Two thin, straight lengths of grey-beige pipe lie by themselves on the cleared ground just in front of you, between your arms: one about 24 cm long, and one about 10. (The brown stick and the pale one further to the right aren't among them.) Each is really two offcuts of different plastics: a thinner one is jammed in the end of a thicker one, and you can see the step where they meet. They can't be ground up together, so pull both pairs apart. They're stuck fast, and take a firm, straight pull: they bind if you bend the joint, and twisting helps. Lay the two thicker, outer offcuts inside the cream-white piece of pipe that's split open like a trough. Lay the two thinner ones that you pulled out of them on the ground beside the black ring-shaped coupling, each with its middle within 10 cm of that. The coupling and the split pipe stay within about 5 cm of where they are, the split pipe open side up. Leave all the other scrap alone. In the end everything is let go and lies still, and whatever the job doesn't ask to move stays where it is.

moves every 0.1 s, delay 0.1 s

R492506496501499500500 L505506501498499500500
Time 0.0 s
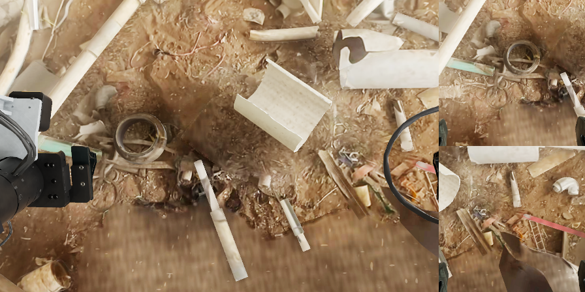C573 R571639285502589546600501493098 L434637290504588546600498495098

R484512492502498500500 L509513502497497500500
R465524482504495500490 L519528503493494500489
R451528476508493499490 L527540504490491500489
R441533472511493500485 L532547505488487500484
R440534474514495500490 L532549508488484500490
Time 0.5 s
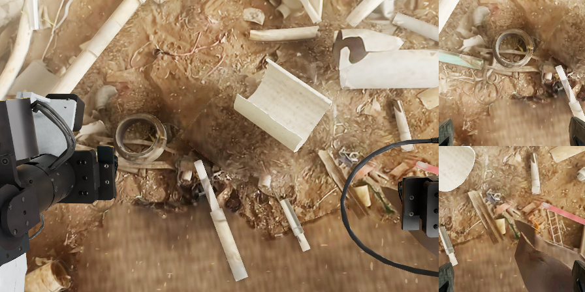C573 R555652275496589545600500507085 L444649291504593536600498496083

R440536478514497501486 L531552510487482500485
R440537480514499502490 L531553510487481500490
R441536482514502504486 L532552509487480500485
R442536483515504505491 L533552508488481499490
R442535484516506507486 L534552507488481499486
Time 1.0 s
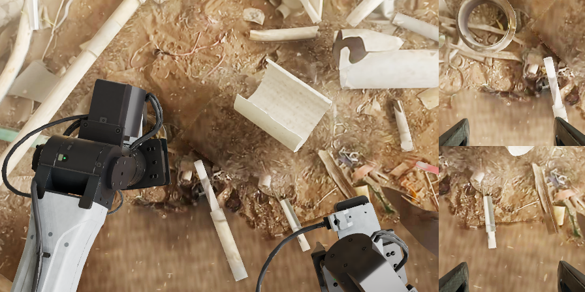C573 R526672259488585551595496530063 L459671294500599517599498511060

R440534484516506509490 L534553506487482498491
R437533485515506510486 L534552505487483498487
R434533485514505511491 L534551502487484497491
R440529492513504513490 L528542495490487497493
R447525498512504514495 L522535489492489497500
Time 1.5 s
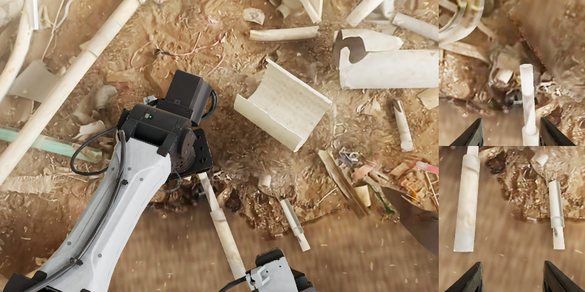C573 R502691248484579559592490538043 L473692297500600502596500527042

R462516509510505514500 L514524485495492498500
R472510515507504511500 L509519485496494499500
R483503514506503509500 L505513487497496500500
R489499512505502506500 L502508489497497501500
R495498509504502503500 L500503492498498501500
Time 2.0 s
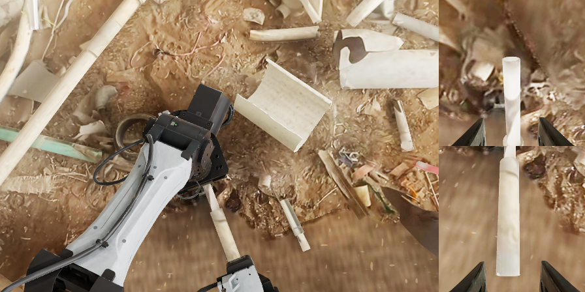C573 R492698249477574563594498535041 L477699294502600500595498533041

R499498507504502501500 L499501493497498501500
R501498506503501500500 L498501492497499501500
R502498506503501500500 L498501492497499501500
R503498506503501499500 L498501492497499501500
R503499504503501499500 L498501492497499501500
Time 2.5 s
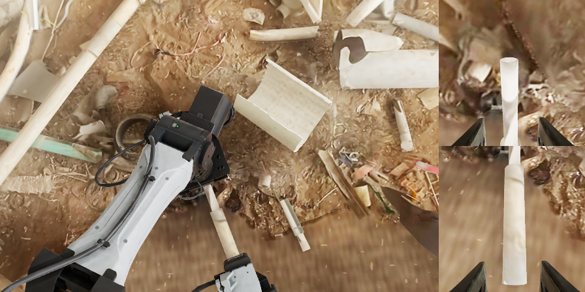C573 R492697251477573564594499535041 L477700294502600500594498533041

R502498503 L498500493497500501500
R501499502 L499499494
L499499495
L499499497
hold
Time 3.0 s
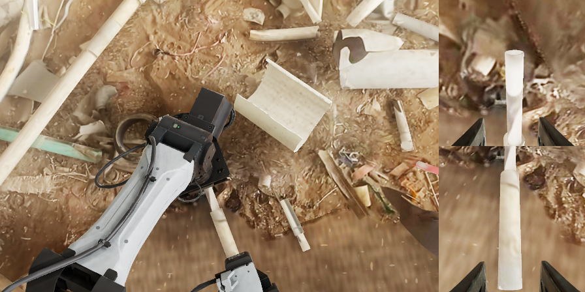C573 R492697251478572566594498534041 L477700292501600497594500534041

hold
hold
hold
R499506501 L501505501
R497512504 L502510500
R496524506 L502521500
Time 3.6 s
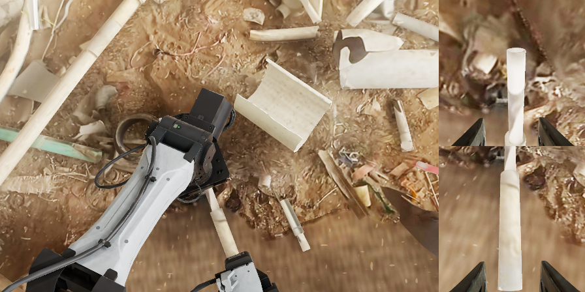C573 R492698252478572566594498534041 L476700292501600496594500534041

R493531507 L504530502
R492531505 L505533504
R490526502499499504500 L505534506
R490517500499499505500 L505527508
R490511499499499505500 L504520508503499499500
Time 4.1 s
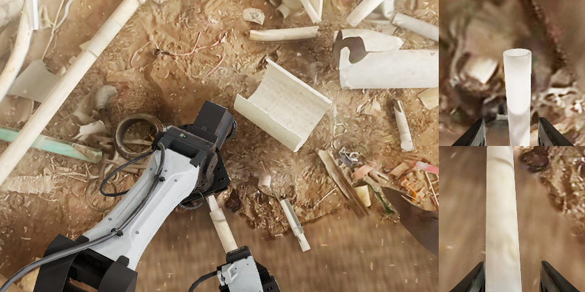C573 R493710254481571567594495533041 L476710290500600495594501533041

R492506498499499504500 L504512508503499499500
R496506497498499502500 L503509506
R498505497498498500460 L502507505501500500460
R499505496497498500460 L502507503500500500460
R500506496497498499477 L501507502500500500483
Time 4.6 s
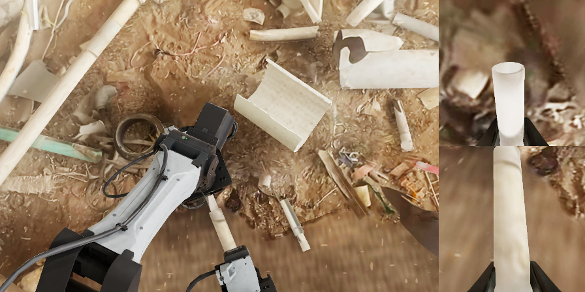C573 R491710255478570568594498533025 L477712291502600498594499534016

R500506496497499499477 L500507502500500501486
R500506496497499499477 L500507502500500501486
R500505496497499500490 L500506502500500501486
R500499496497499499490 L500499502
R500492496 L500492502
R503485492496499500490 L500482506503500499490
R504478487494498501490 L500471511507500498490
R508478479491497504490 L500460521514499494490
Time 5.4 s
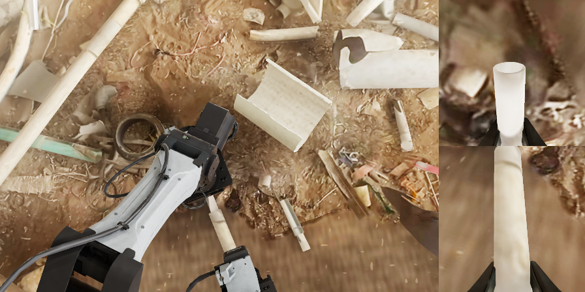C573 R491709253477572565594499534025 L478711290502600495594500534016

R511478475489497506490 L500450534523499490490
R511486475488497508490 L499450541528498487490
R512496475486497509490 L497457548531497485490
R511507476487497504490 L495468552530497489490
R510512478488497499490 L495472557529497494490
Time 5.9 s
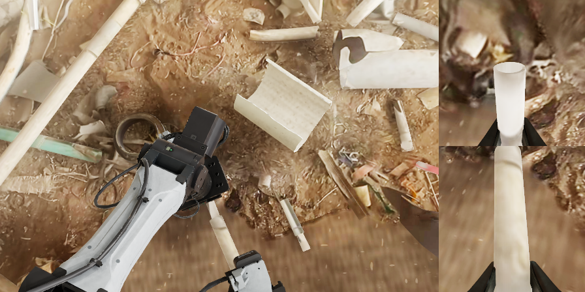C573 R492700250465571561592515535024 L479703286515599499593486535016

R511513482493497488490 L494474559526497505490
R512513483496496480490 L493475559523496513490
R513512483500495471490 L492476558520495521490
R516511483502494466490 L492478556518495527490
R518510481502492464490 L490479553517493527490
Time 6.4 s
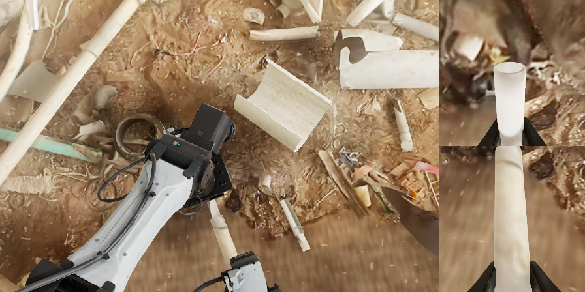C573 R491701250477572565595502531024 L480703288502600495595500530016

R520509481501492465490 L488479552517492526490
R519508480498490472490 L486478551521492518490
R519508480495490480490 L486477552525492510490
R517509480491491492490 L488475554529492498490
R512504488491495504490 L493474542525494488490
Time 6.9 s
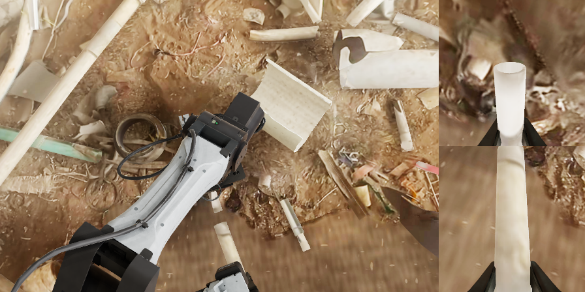C573 R494704246491576564591480535024 L479703295483599500594516532016

R504496495494498512490 L495475525519497485490
R495490499496499515490 L498478515514500486490
R492491501498499511490 L503482512510501489490
R492491502500500507490 L504485510507501493490
R492491502501499505490 L503486507506501495490
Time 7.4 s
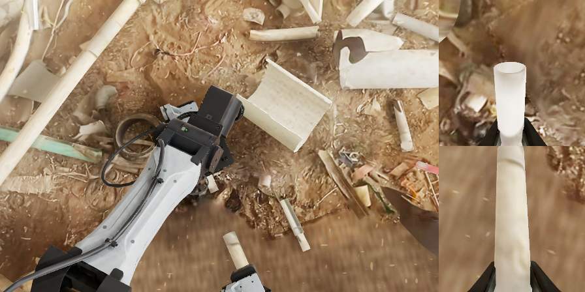C573 R497706244484581556592490539024 L477700302495599516593499537016

R493491501501499504490 L501486506505501496490
R493491501501499504490 L500486505504501497490
R495491502502500504490 L499487504504500497490
R496492503502500503490 L499490503503500498490
R498494503 L499495502
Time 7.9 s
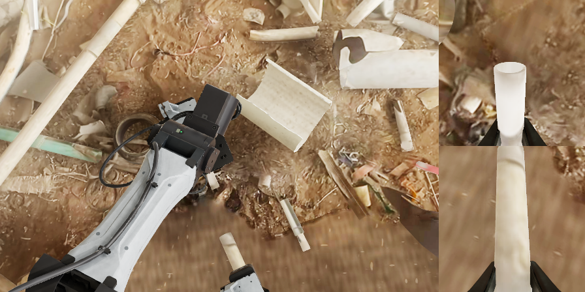C573 R496705243481581556591494540024 L477697303498598520593494537016

R499496503
R500497503
R500498502
R500498502
R500498502
R500498502
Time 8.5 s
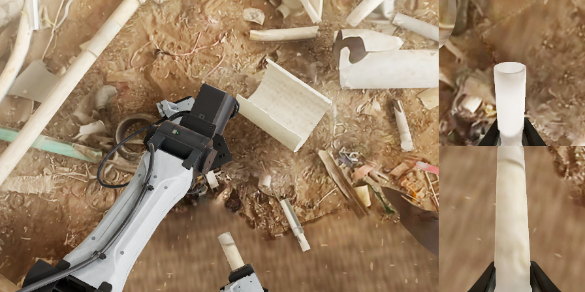C573 R496705244481580556591494540024 L477696303499598520593494536016

hold
hold
hold
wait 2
R501490505 L496502505498499500490
R504481510501499500490 L493503510497498500490
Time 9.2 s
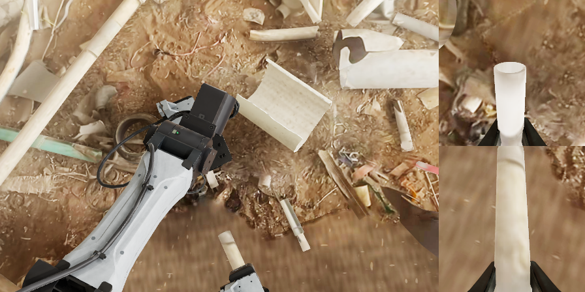C573 R496704244481580557592493540024 L477696304499598520593493536016

R509460521501496501490 L484505524494496500490
R514445528502492500490 L479505535492495499490
R518435535502489499490 L474506542491494499490
R519435535501485497490 L472506541489494498490
R523452541500481495490 L472507538487495498490
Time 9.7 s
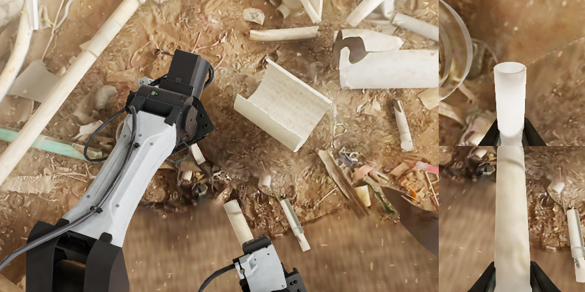C573 R502679260475573563593500538024 L467698319499599514588495546016

R524468545500477495490 L473508536486495497490
R524488553500472496490 L476512527486496498490
R518497559501468500490 L480515518486497498490
R510497567503464505490 L490521504488499498490
R503492573507462509490 L497524496490500499490
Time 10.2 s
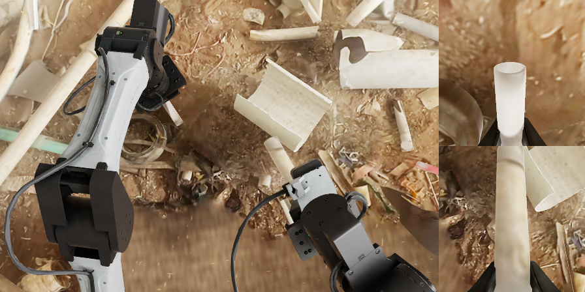C573 R523674286475578558589495545024 L456702336501600504584497554016

R497495572510462512490 L501524491493501499490
R496499570512463514490 L503523493495501499490
R492519556511468513490 L503521494496501500490
R489535546510472512490 L502518497
R482545531510478510490 L502515498
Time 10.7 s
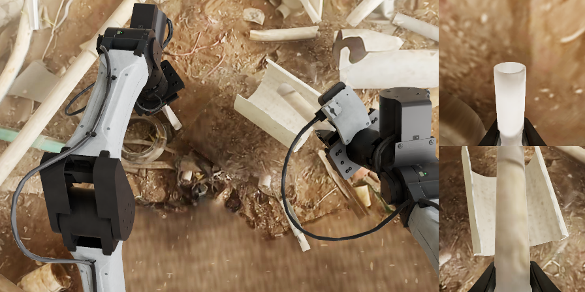C573 R532683313455574550575501566024 L456708334502600500584499554016

R477549523509483509490 L502514498
R474545515508487509490 L502513497
R474542512507490508490 L502512497497500500490
R474531509506491508490 L502511496497500500490
R475522507506492507490 L502511496497500500490
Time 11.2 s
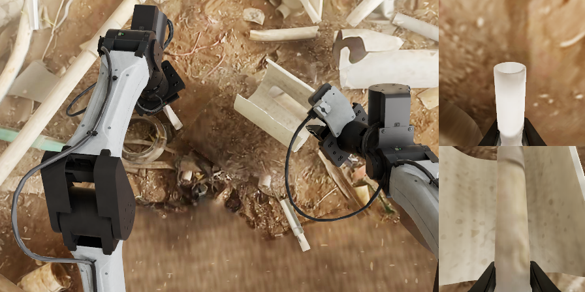C573 R529704319449571548568500573024 L456709334502600501584498554016

R478511504505493507490 L502511496497500500490
R481507500503494507490 L502509496497500500490
R484505496501494507490 L502506497
R485506493499494507490 L502502498
R485507492498494507490 L502499499
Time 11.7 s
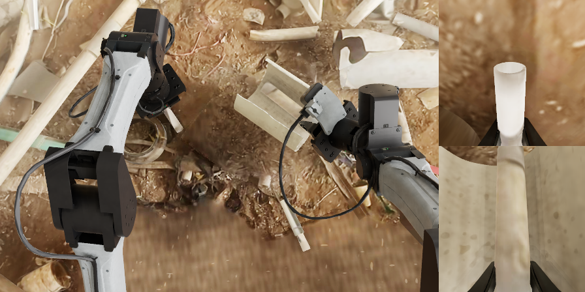C573 R527705322448568551567496574024 L456712333502600498584500554016

R485507491498494506490
R485507491498494506490
R487506491498495506490
R490503493498496505490
R494499497499497504490
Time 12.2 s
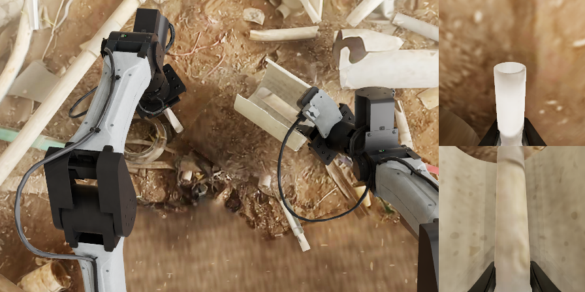C573 R524707321444567549565499576024 L456712333502600498584500554016

R496498499
R498498500
hold
hold
hold
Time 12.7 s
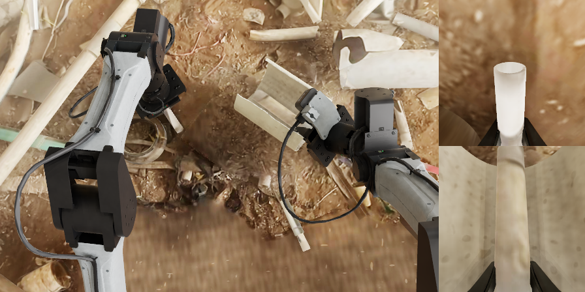C573 R523707320441566547563502577024 L456712333502600497584500554016

hold
hold
R501500501500501499514 L500499501500500500514
R501500501500501499508 L500499501500500500510
R501500501500501499507 L500499501500500500508
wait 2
R502500501
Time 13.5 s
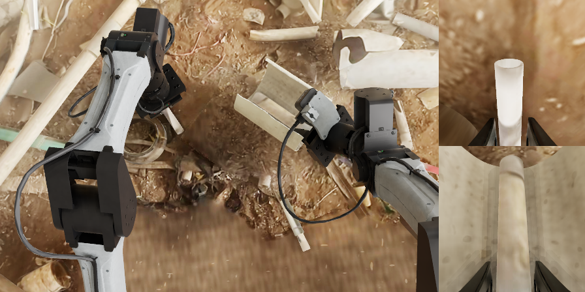C573 R523707320441566547563502577033 L456711333502600497584500554025

R502500501
R504493499 L500494500
R506485497 L500486499501501500500
R511467492 L503476491503504502500
R516449489 L505469482506508503500
R515436483500502497500 L509465467511514506500
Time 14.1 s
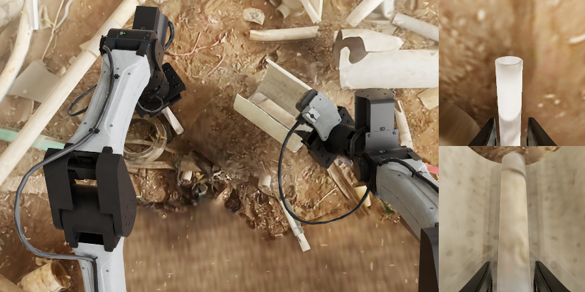C573 R524702318442567546564502577033 L457710331501600496585501553025

R513436477497504494500 L514461462519520507500
R501450461486510486500 L516464460524524508505
R494465449476516479500 L516470465528525508505
R485481438466522474504 L515475470530525507506
R488492433460529471500 L514477472530525506500
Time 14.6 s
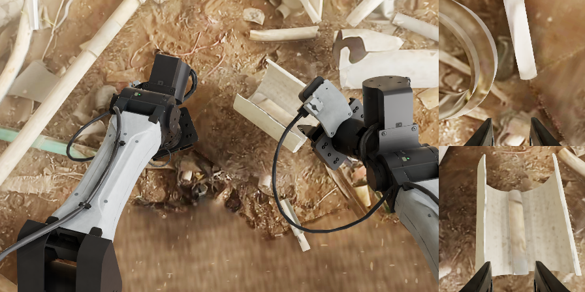C573 R522678312454575547569498572033 L463700309496599511595501531030

R497512433457533471505 L515476472531525504500
R504527433456534471500 L516475472531524502500
R512553439459531474500 L518474470531524500505
R514564444465527477500 L519474469531524499505
R516559454476520484500 L519475469530523498505
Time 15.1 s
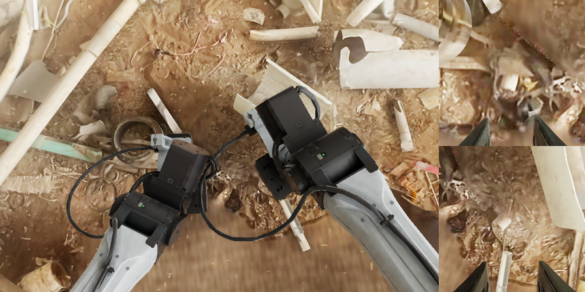C573 R511685291491599511588503547038 L470694287504591542600499494036

R516552461484514489500 L518476468529522497500
R515536471491509493500 L514480476524517496500
R511523482497505496500 L511483483520513497500
R507512491499503497500 L505488495514506498500
R506505494 L503492502510503499500
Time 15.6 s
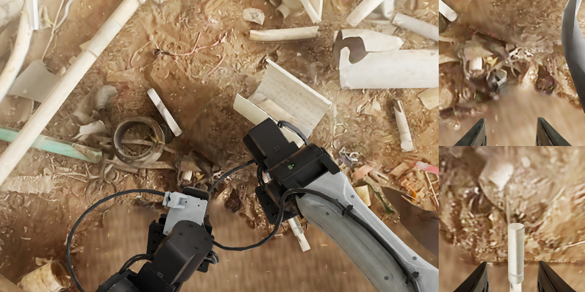C573 R515700280500600498593501536038 L476689273520578559595499469039

R506501496 L500494506508500499500
R507501494 L500494507507500499500
R507501494 L501494507507500499500
R507501493 L501494507507500498500
R507500494 L501494506506500498500
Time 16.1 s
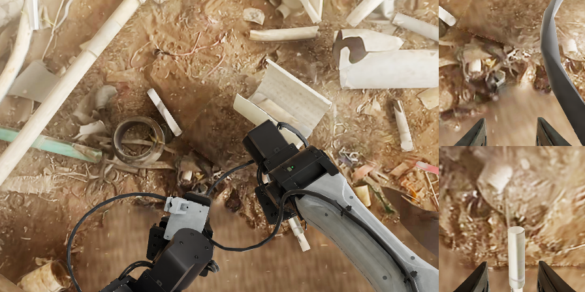C573 R515700281500600499594500535038 L476688273520576561595500469039

R505500495 L502495504504500498500
R504498496 L502496503
R502498497 L501499501
R501498498
R501499499
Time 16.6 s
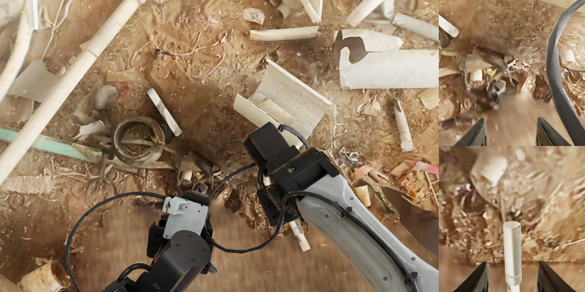C573 R516700280501600498594499535038 L476687275521573564595500469039

hold
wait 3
R500505500
R500510499
R500520499
R498527502
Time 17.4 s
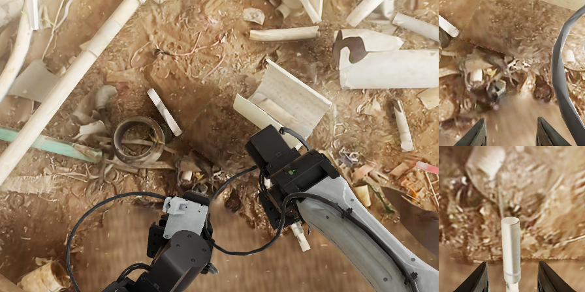C573 R517703278502600497594499535038 L476687275521573564595500469039

R497530504
R495531506
R495526507
R495521507
R495514507
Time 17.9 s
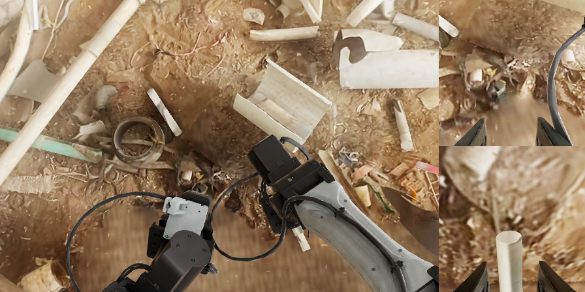C573 R517711277502600498594499535038 L476687275521574564595500469039

R496510505
R497509503500499500463
R498509501499499500463
R499509501499499500483
R499509500499499500484
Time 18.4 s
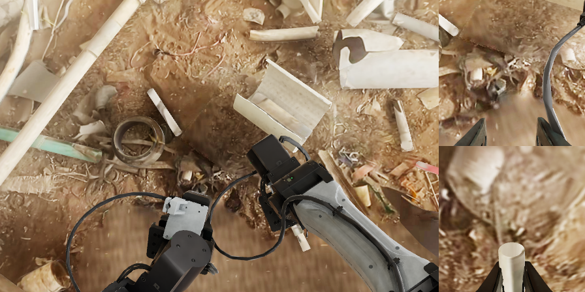C573 R517711279501600499594499535017 L476687274521574564595500469039

R499509500499499499484
R500509500499499499484
R499500500499500499490
R498492501499501499490
R490482505499510500490 L506499498
R482472511499518500490 L512499497502500500500
R469466520500532500490 L525497493504499499500
R462465523500543500490 L534494492507497498500
R464471519498547500490 L537490494509495496500
R471475514497548499490 L536484500511492493500
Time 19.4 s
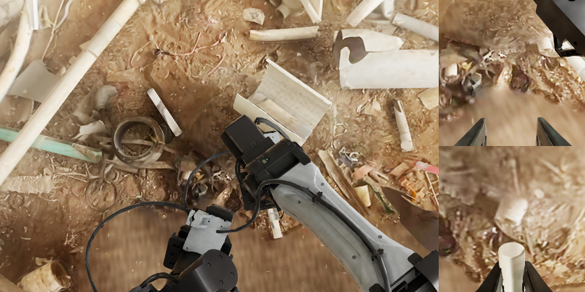C573 R504702288499600502600501504017 L486691267523575562592504461039

R483482507496538499490 L526480506511490492500
R491486502497528498490 L518478510510491491500
R498491497497517498490 L509480511508491493500
R500492496498510499490 L505484510506493495500
R500492498499506500490 L504486509505495496500
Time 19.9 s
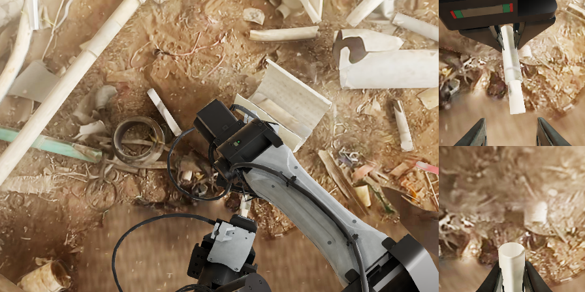C573 R500699290501600499596499473017 L493689267523570568594503466039

R500492500499504500490 L504487508504496496500
R499492500 L504488508504497496500
R499492501 L504488507504497497500
R499494501 L503490506503497497500
R500497500 L502493504502498498500
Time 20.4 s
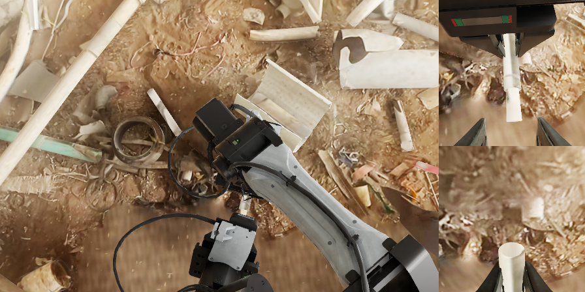C573 R500697290501600499595498470017 L493687268523567570595502468039

L500497502
hold
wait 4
L501505503
L502510507
L503520510
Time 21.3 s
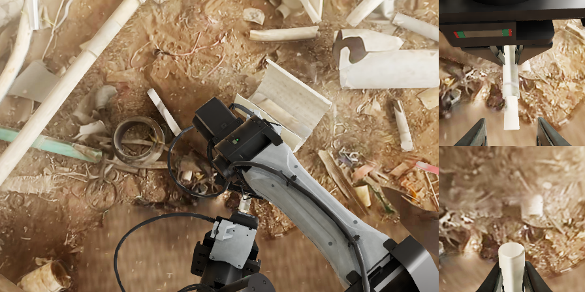C573 R500697289501600498595498469017 L494686269523566572595500469039

L503529511
L502533506
L503529503499503500500
L503518501499503499500
L503512500
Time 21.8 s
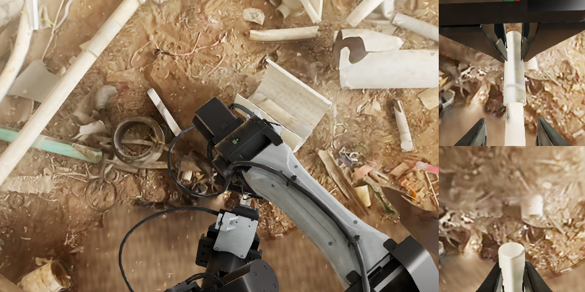C573 R500697289501600498595498469017 L495695273521566572596502471039

L501508499
L499509498
L497510497498502502462
L496510497498502502462
L496511496498502503484
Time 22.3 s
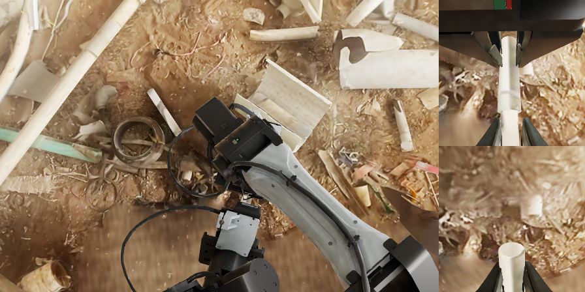C573 R500697289502600498595497470017 L496694274523565573596499471014

L497510496498502502487
R499499501 L497509496497502503487
R499498501 L497508496497502503487
R500497506503501499490 L495510493497502506490
R501496512504501497490 L494513491496503509490
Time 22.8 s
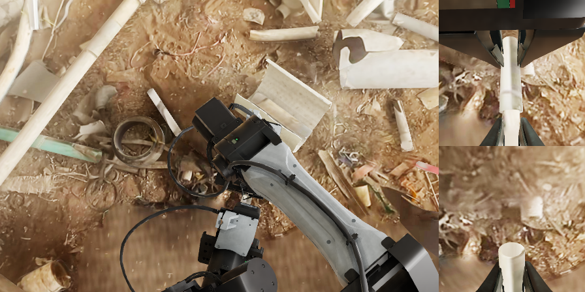C573 R500697289502600498595498470017 L495695274523564573596500470014

R503495523507502492490 L490518486496504516490
R505493534511503487490 L486521483495504522490
R508491536512503483490 L485522480496505527490
R511490539513503481490 L485522478495507529490
R512489540516503486490 L485522477493507525490
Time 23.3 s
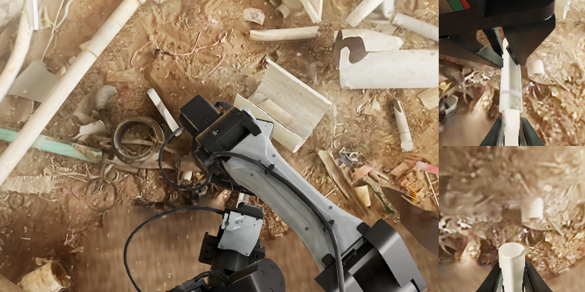C573 R498699290515599492594484471017 L494696274513563576596513473014

R513488542519502491490 L485523476490507520490
R514486544524502501490 L487524474486508509490
R513484547528502509490 L487526474483507500490
R512481550531502518490 L488528473480506492490
R510475556534503524490 L488526476480504487490
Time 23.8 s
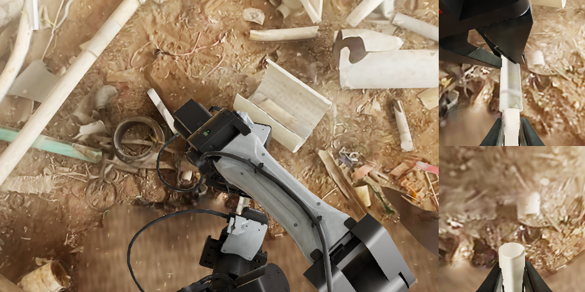C573 R499700288511599492594487470017 L494697272517566573595509469014

R509473560535502525490 L490527476479504485490
R505474555533502524490 L491529476479504486490
R499477537523500515490 L493524480484503493490
R493486521514498507490 L504502493494501494490
R492496510504497495490 L510487502503501501490
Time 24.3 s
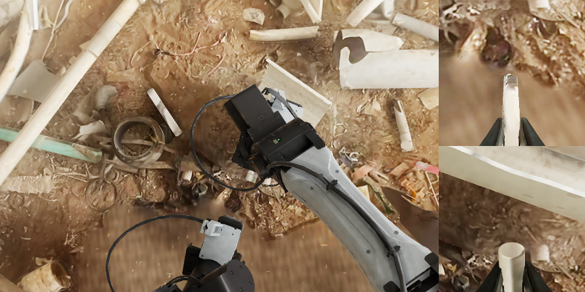C573 R503694303487597522591520465017 L489708264527578556593493465014

R496500504499499487490 L508485506507501508490
R499502503497500484490 L506485507509500511490
R505506498496501483490 L504485509510500511490
R512508494496502486490 L501485509509498506490
R513506494497502490490 L501485510508498503490
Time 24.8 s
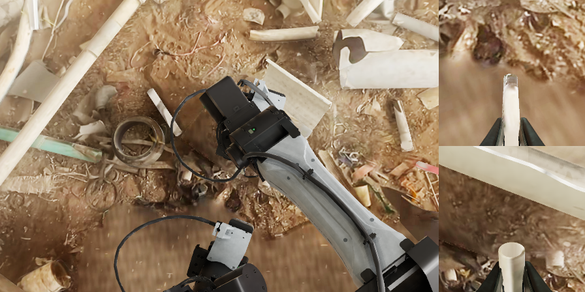C573 R499693305497598521594510466017 L490708264520580557592504462014

R511504496498501493490 L502485509507498501490
R507503498499501495490 L504485509507498499490
R506502499500501496490 L505485509506498499490
R505503500500500496490 L505485509506498498490
R504503500500500497490 L506486508506498498490
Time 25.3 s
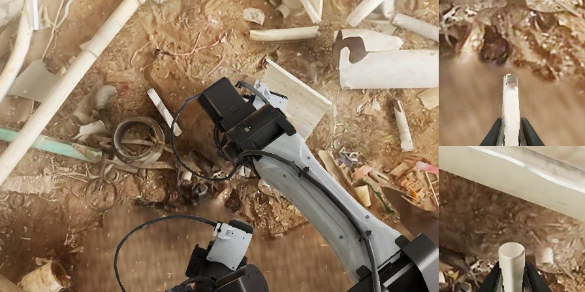C573 R501693304501598519594506465017 L489707265518579559593507463014

R503503500 L505490505504499498490
L503493503503499498490
L502496502
L502497501
L502499500
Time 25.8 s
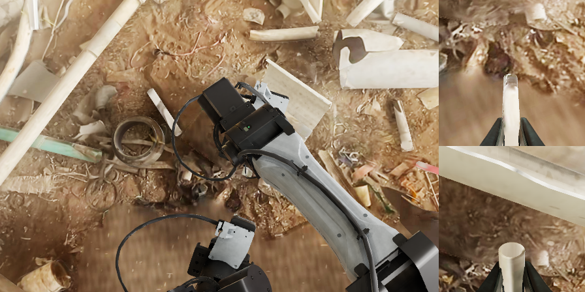C573 R502694305503598519594504465017 L490705266517576563593508464014

L502499500
hold
hold
hold
hold
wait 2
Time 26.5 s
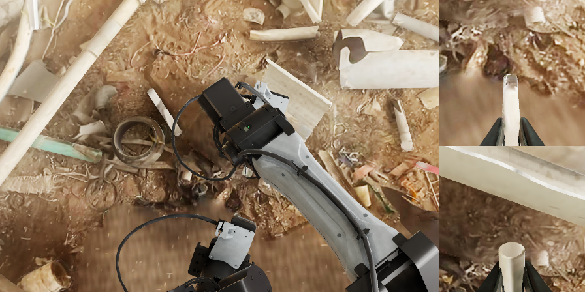C573 R502694305503598519594504465017 L490704266518576563593508464014

R502494504500494500490 L493496507
R504488508500488499490 L486493514501500499490
R508474520499475499490 L470486530502500497490
R511462530499464499490 L457484541503502497490
R516464538498454498490 L446494548503505498490
R519472535496448496490 L449504549504510499490
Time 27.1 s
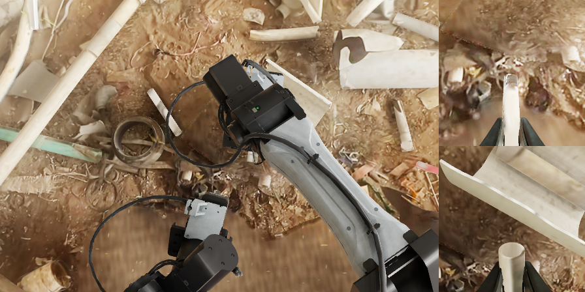C573 R504683315498597522600504492017 L476696281516570569597501476014

R518490529494443495490 L461518542503514499490
R516503526493441494490 L475522537504517498490
R513519518493448495490 L492520527505517497490
R509527514495456497490 L501515521507516496490
R504540503495470499490 L506511514507513497490
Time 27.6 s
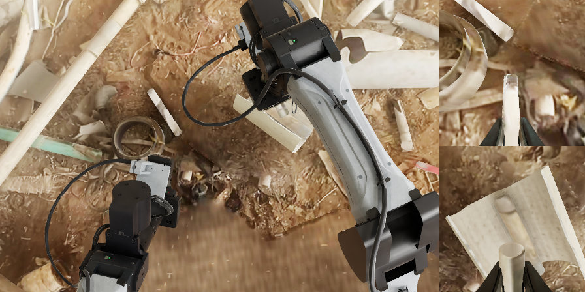C573 R511684329495599515587497550017 L459705295519571568596500473014

R499547501497480502490 L504512510506510498490
R496547501499489503490 L503510507505508498490
R495539505502494504490 L501510504504506498490
R494520511505497505490 L501506502503505499490
R493510512505498506490 L502505500502504499490
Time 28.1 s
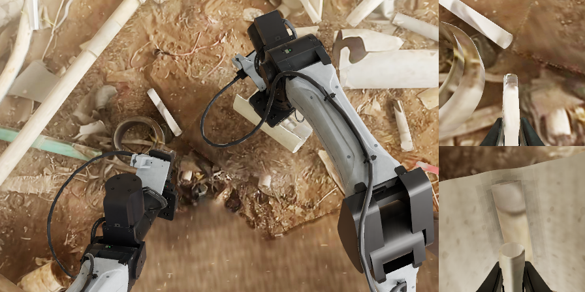C573 R512701326496600508578499563017 L459709299523568569595499468014

R494502509504499505490 L502504498502504499490
R496500506502500505490 L502505497500504499490
R497500502501500504490 L501506495500504499490
R497500502500500504490 L501507494499504499490
R497500502500500504490 L501507494499503499490
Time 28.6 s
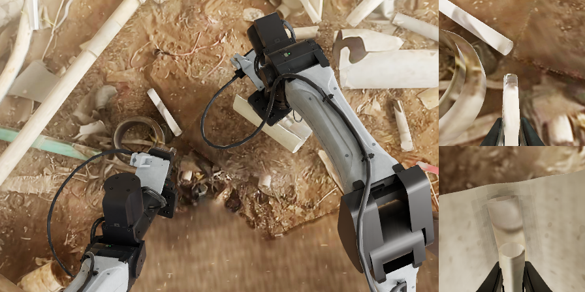C573 R512702328494599511577497564017 L459708300525566571594500467014

R497500502500500504490 L502506495499503499490
R497500502500500504490 L502503497
R497500501501500503490 L501502498
R497500501 L501502498
R497500501 L500502498
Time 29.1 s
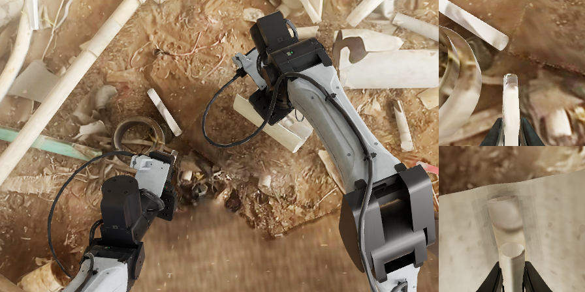C573 R512702328492599511577499563017 L459709299527566570594499465014

R497500502 L500502499
R498500502 L500502499
R498500502 L500502499
R498500502 L500502499
R498500502 L500502499
R499500502 L500502499
R499500502 L500502498
R499500502501500500514 L500502499499500500514
R499500502501500500509 L500502499499500500510
R500500502500500500507 L500501499499500500508
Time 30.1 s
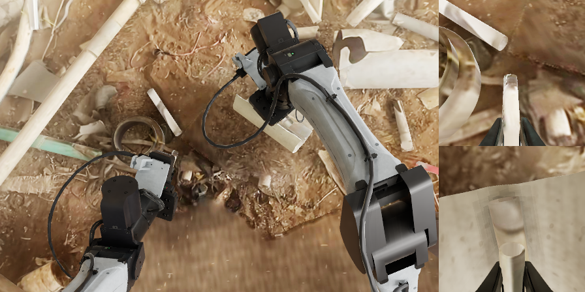C573 R511702329490599512577500563022 L459710299527566570593499464020

R504500496
R505500493496500497500 L500497500
R505500492496500497500 L500497501
R505500494497500498500 L500497501
R504493496 L500489501
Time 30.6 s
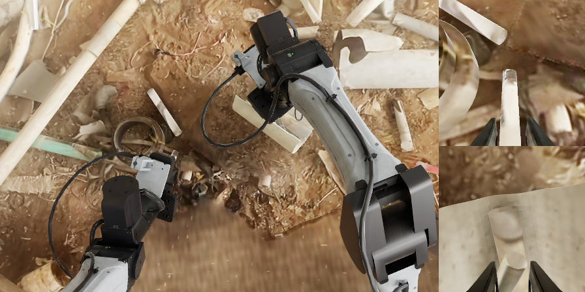C573 R510702329489599512577500564025 L459711298527567569593498465024

R502485498 L500481501
R502466499 L500464500501500500507
R502453499 L499452500500500500507
R503445495502500500511 L499445496499499500517
R506446489502500500511 L498448489497499501513
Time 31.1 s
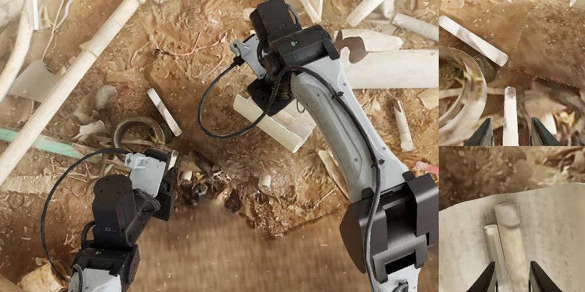C573 R510688331488598516577499564029 L459694299528562573593500464036

R508457482502500500518 L497465485493500501513
R508456482505500501512 L497478484492500501507
R506460488507500502509 L497493488492500501500
R505467492507500502500 L497499492494499501500
R503480496505500501500 L498499497497499501500
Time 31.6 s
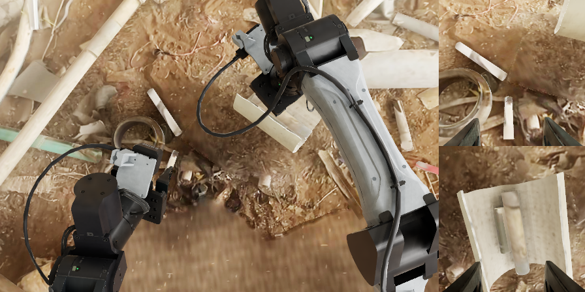C573 R511676327487598518577498564049 L459684295528566570593498464049

R503490497 L498495502
R502492498 L499492504
R502491499503501500500 L499491506
R502491499503501500500 L499491506
R502490500503501500500 L499494504
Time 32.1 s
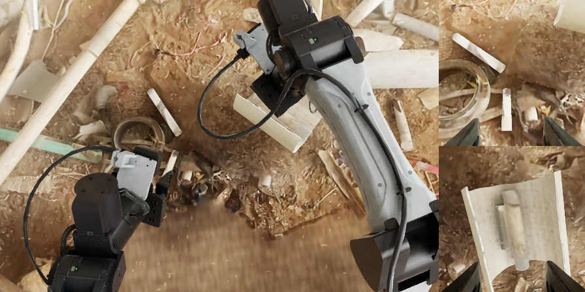C573 R512676326488598517577499564049 L459684295527567569593498464049

R501489501504501501500 L499497502
R500492502503501501500
R500496502
R500501502
R500503502
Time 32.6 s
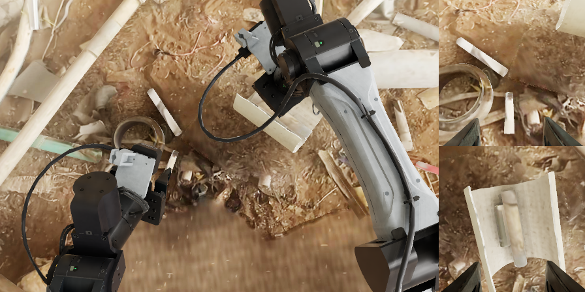C573 R512673326487597521577497564049 L458683295526567570594499465049

R499503501
R500503501
R500503500
R500503500
R500503500
R500503500
R500503500
R500503500
R500503500
R500502500
R500502500
R500502500
R500502500
R500502500
R500502500
R500502500
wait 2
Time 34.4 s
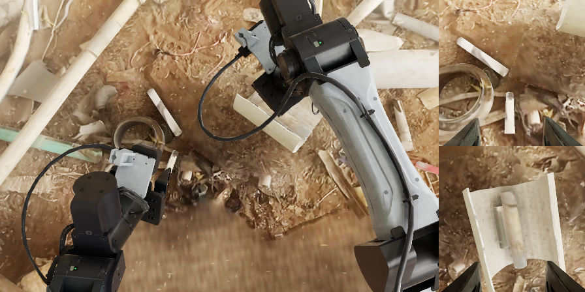C573 R512673326487597521577497563049 L458683295526567570594499465049

done
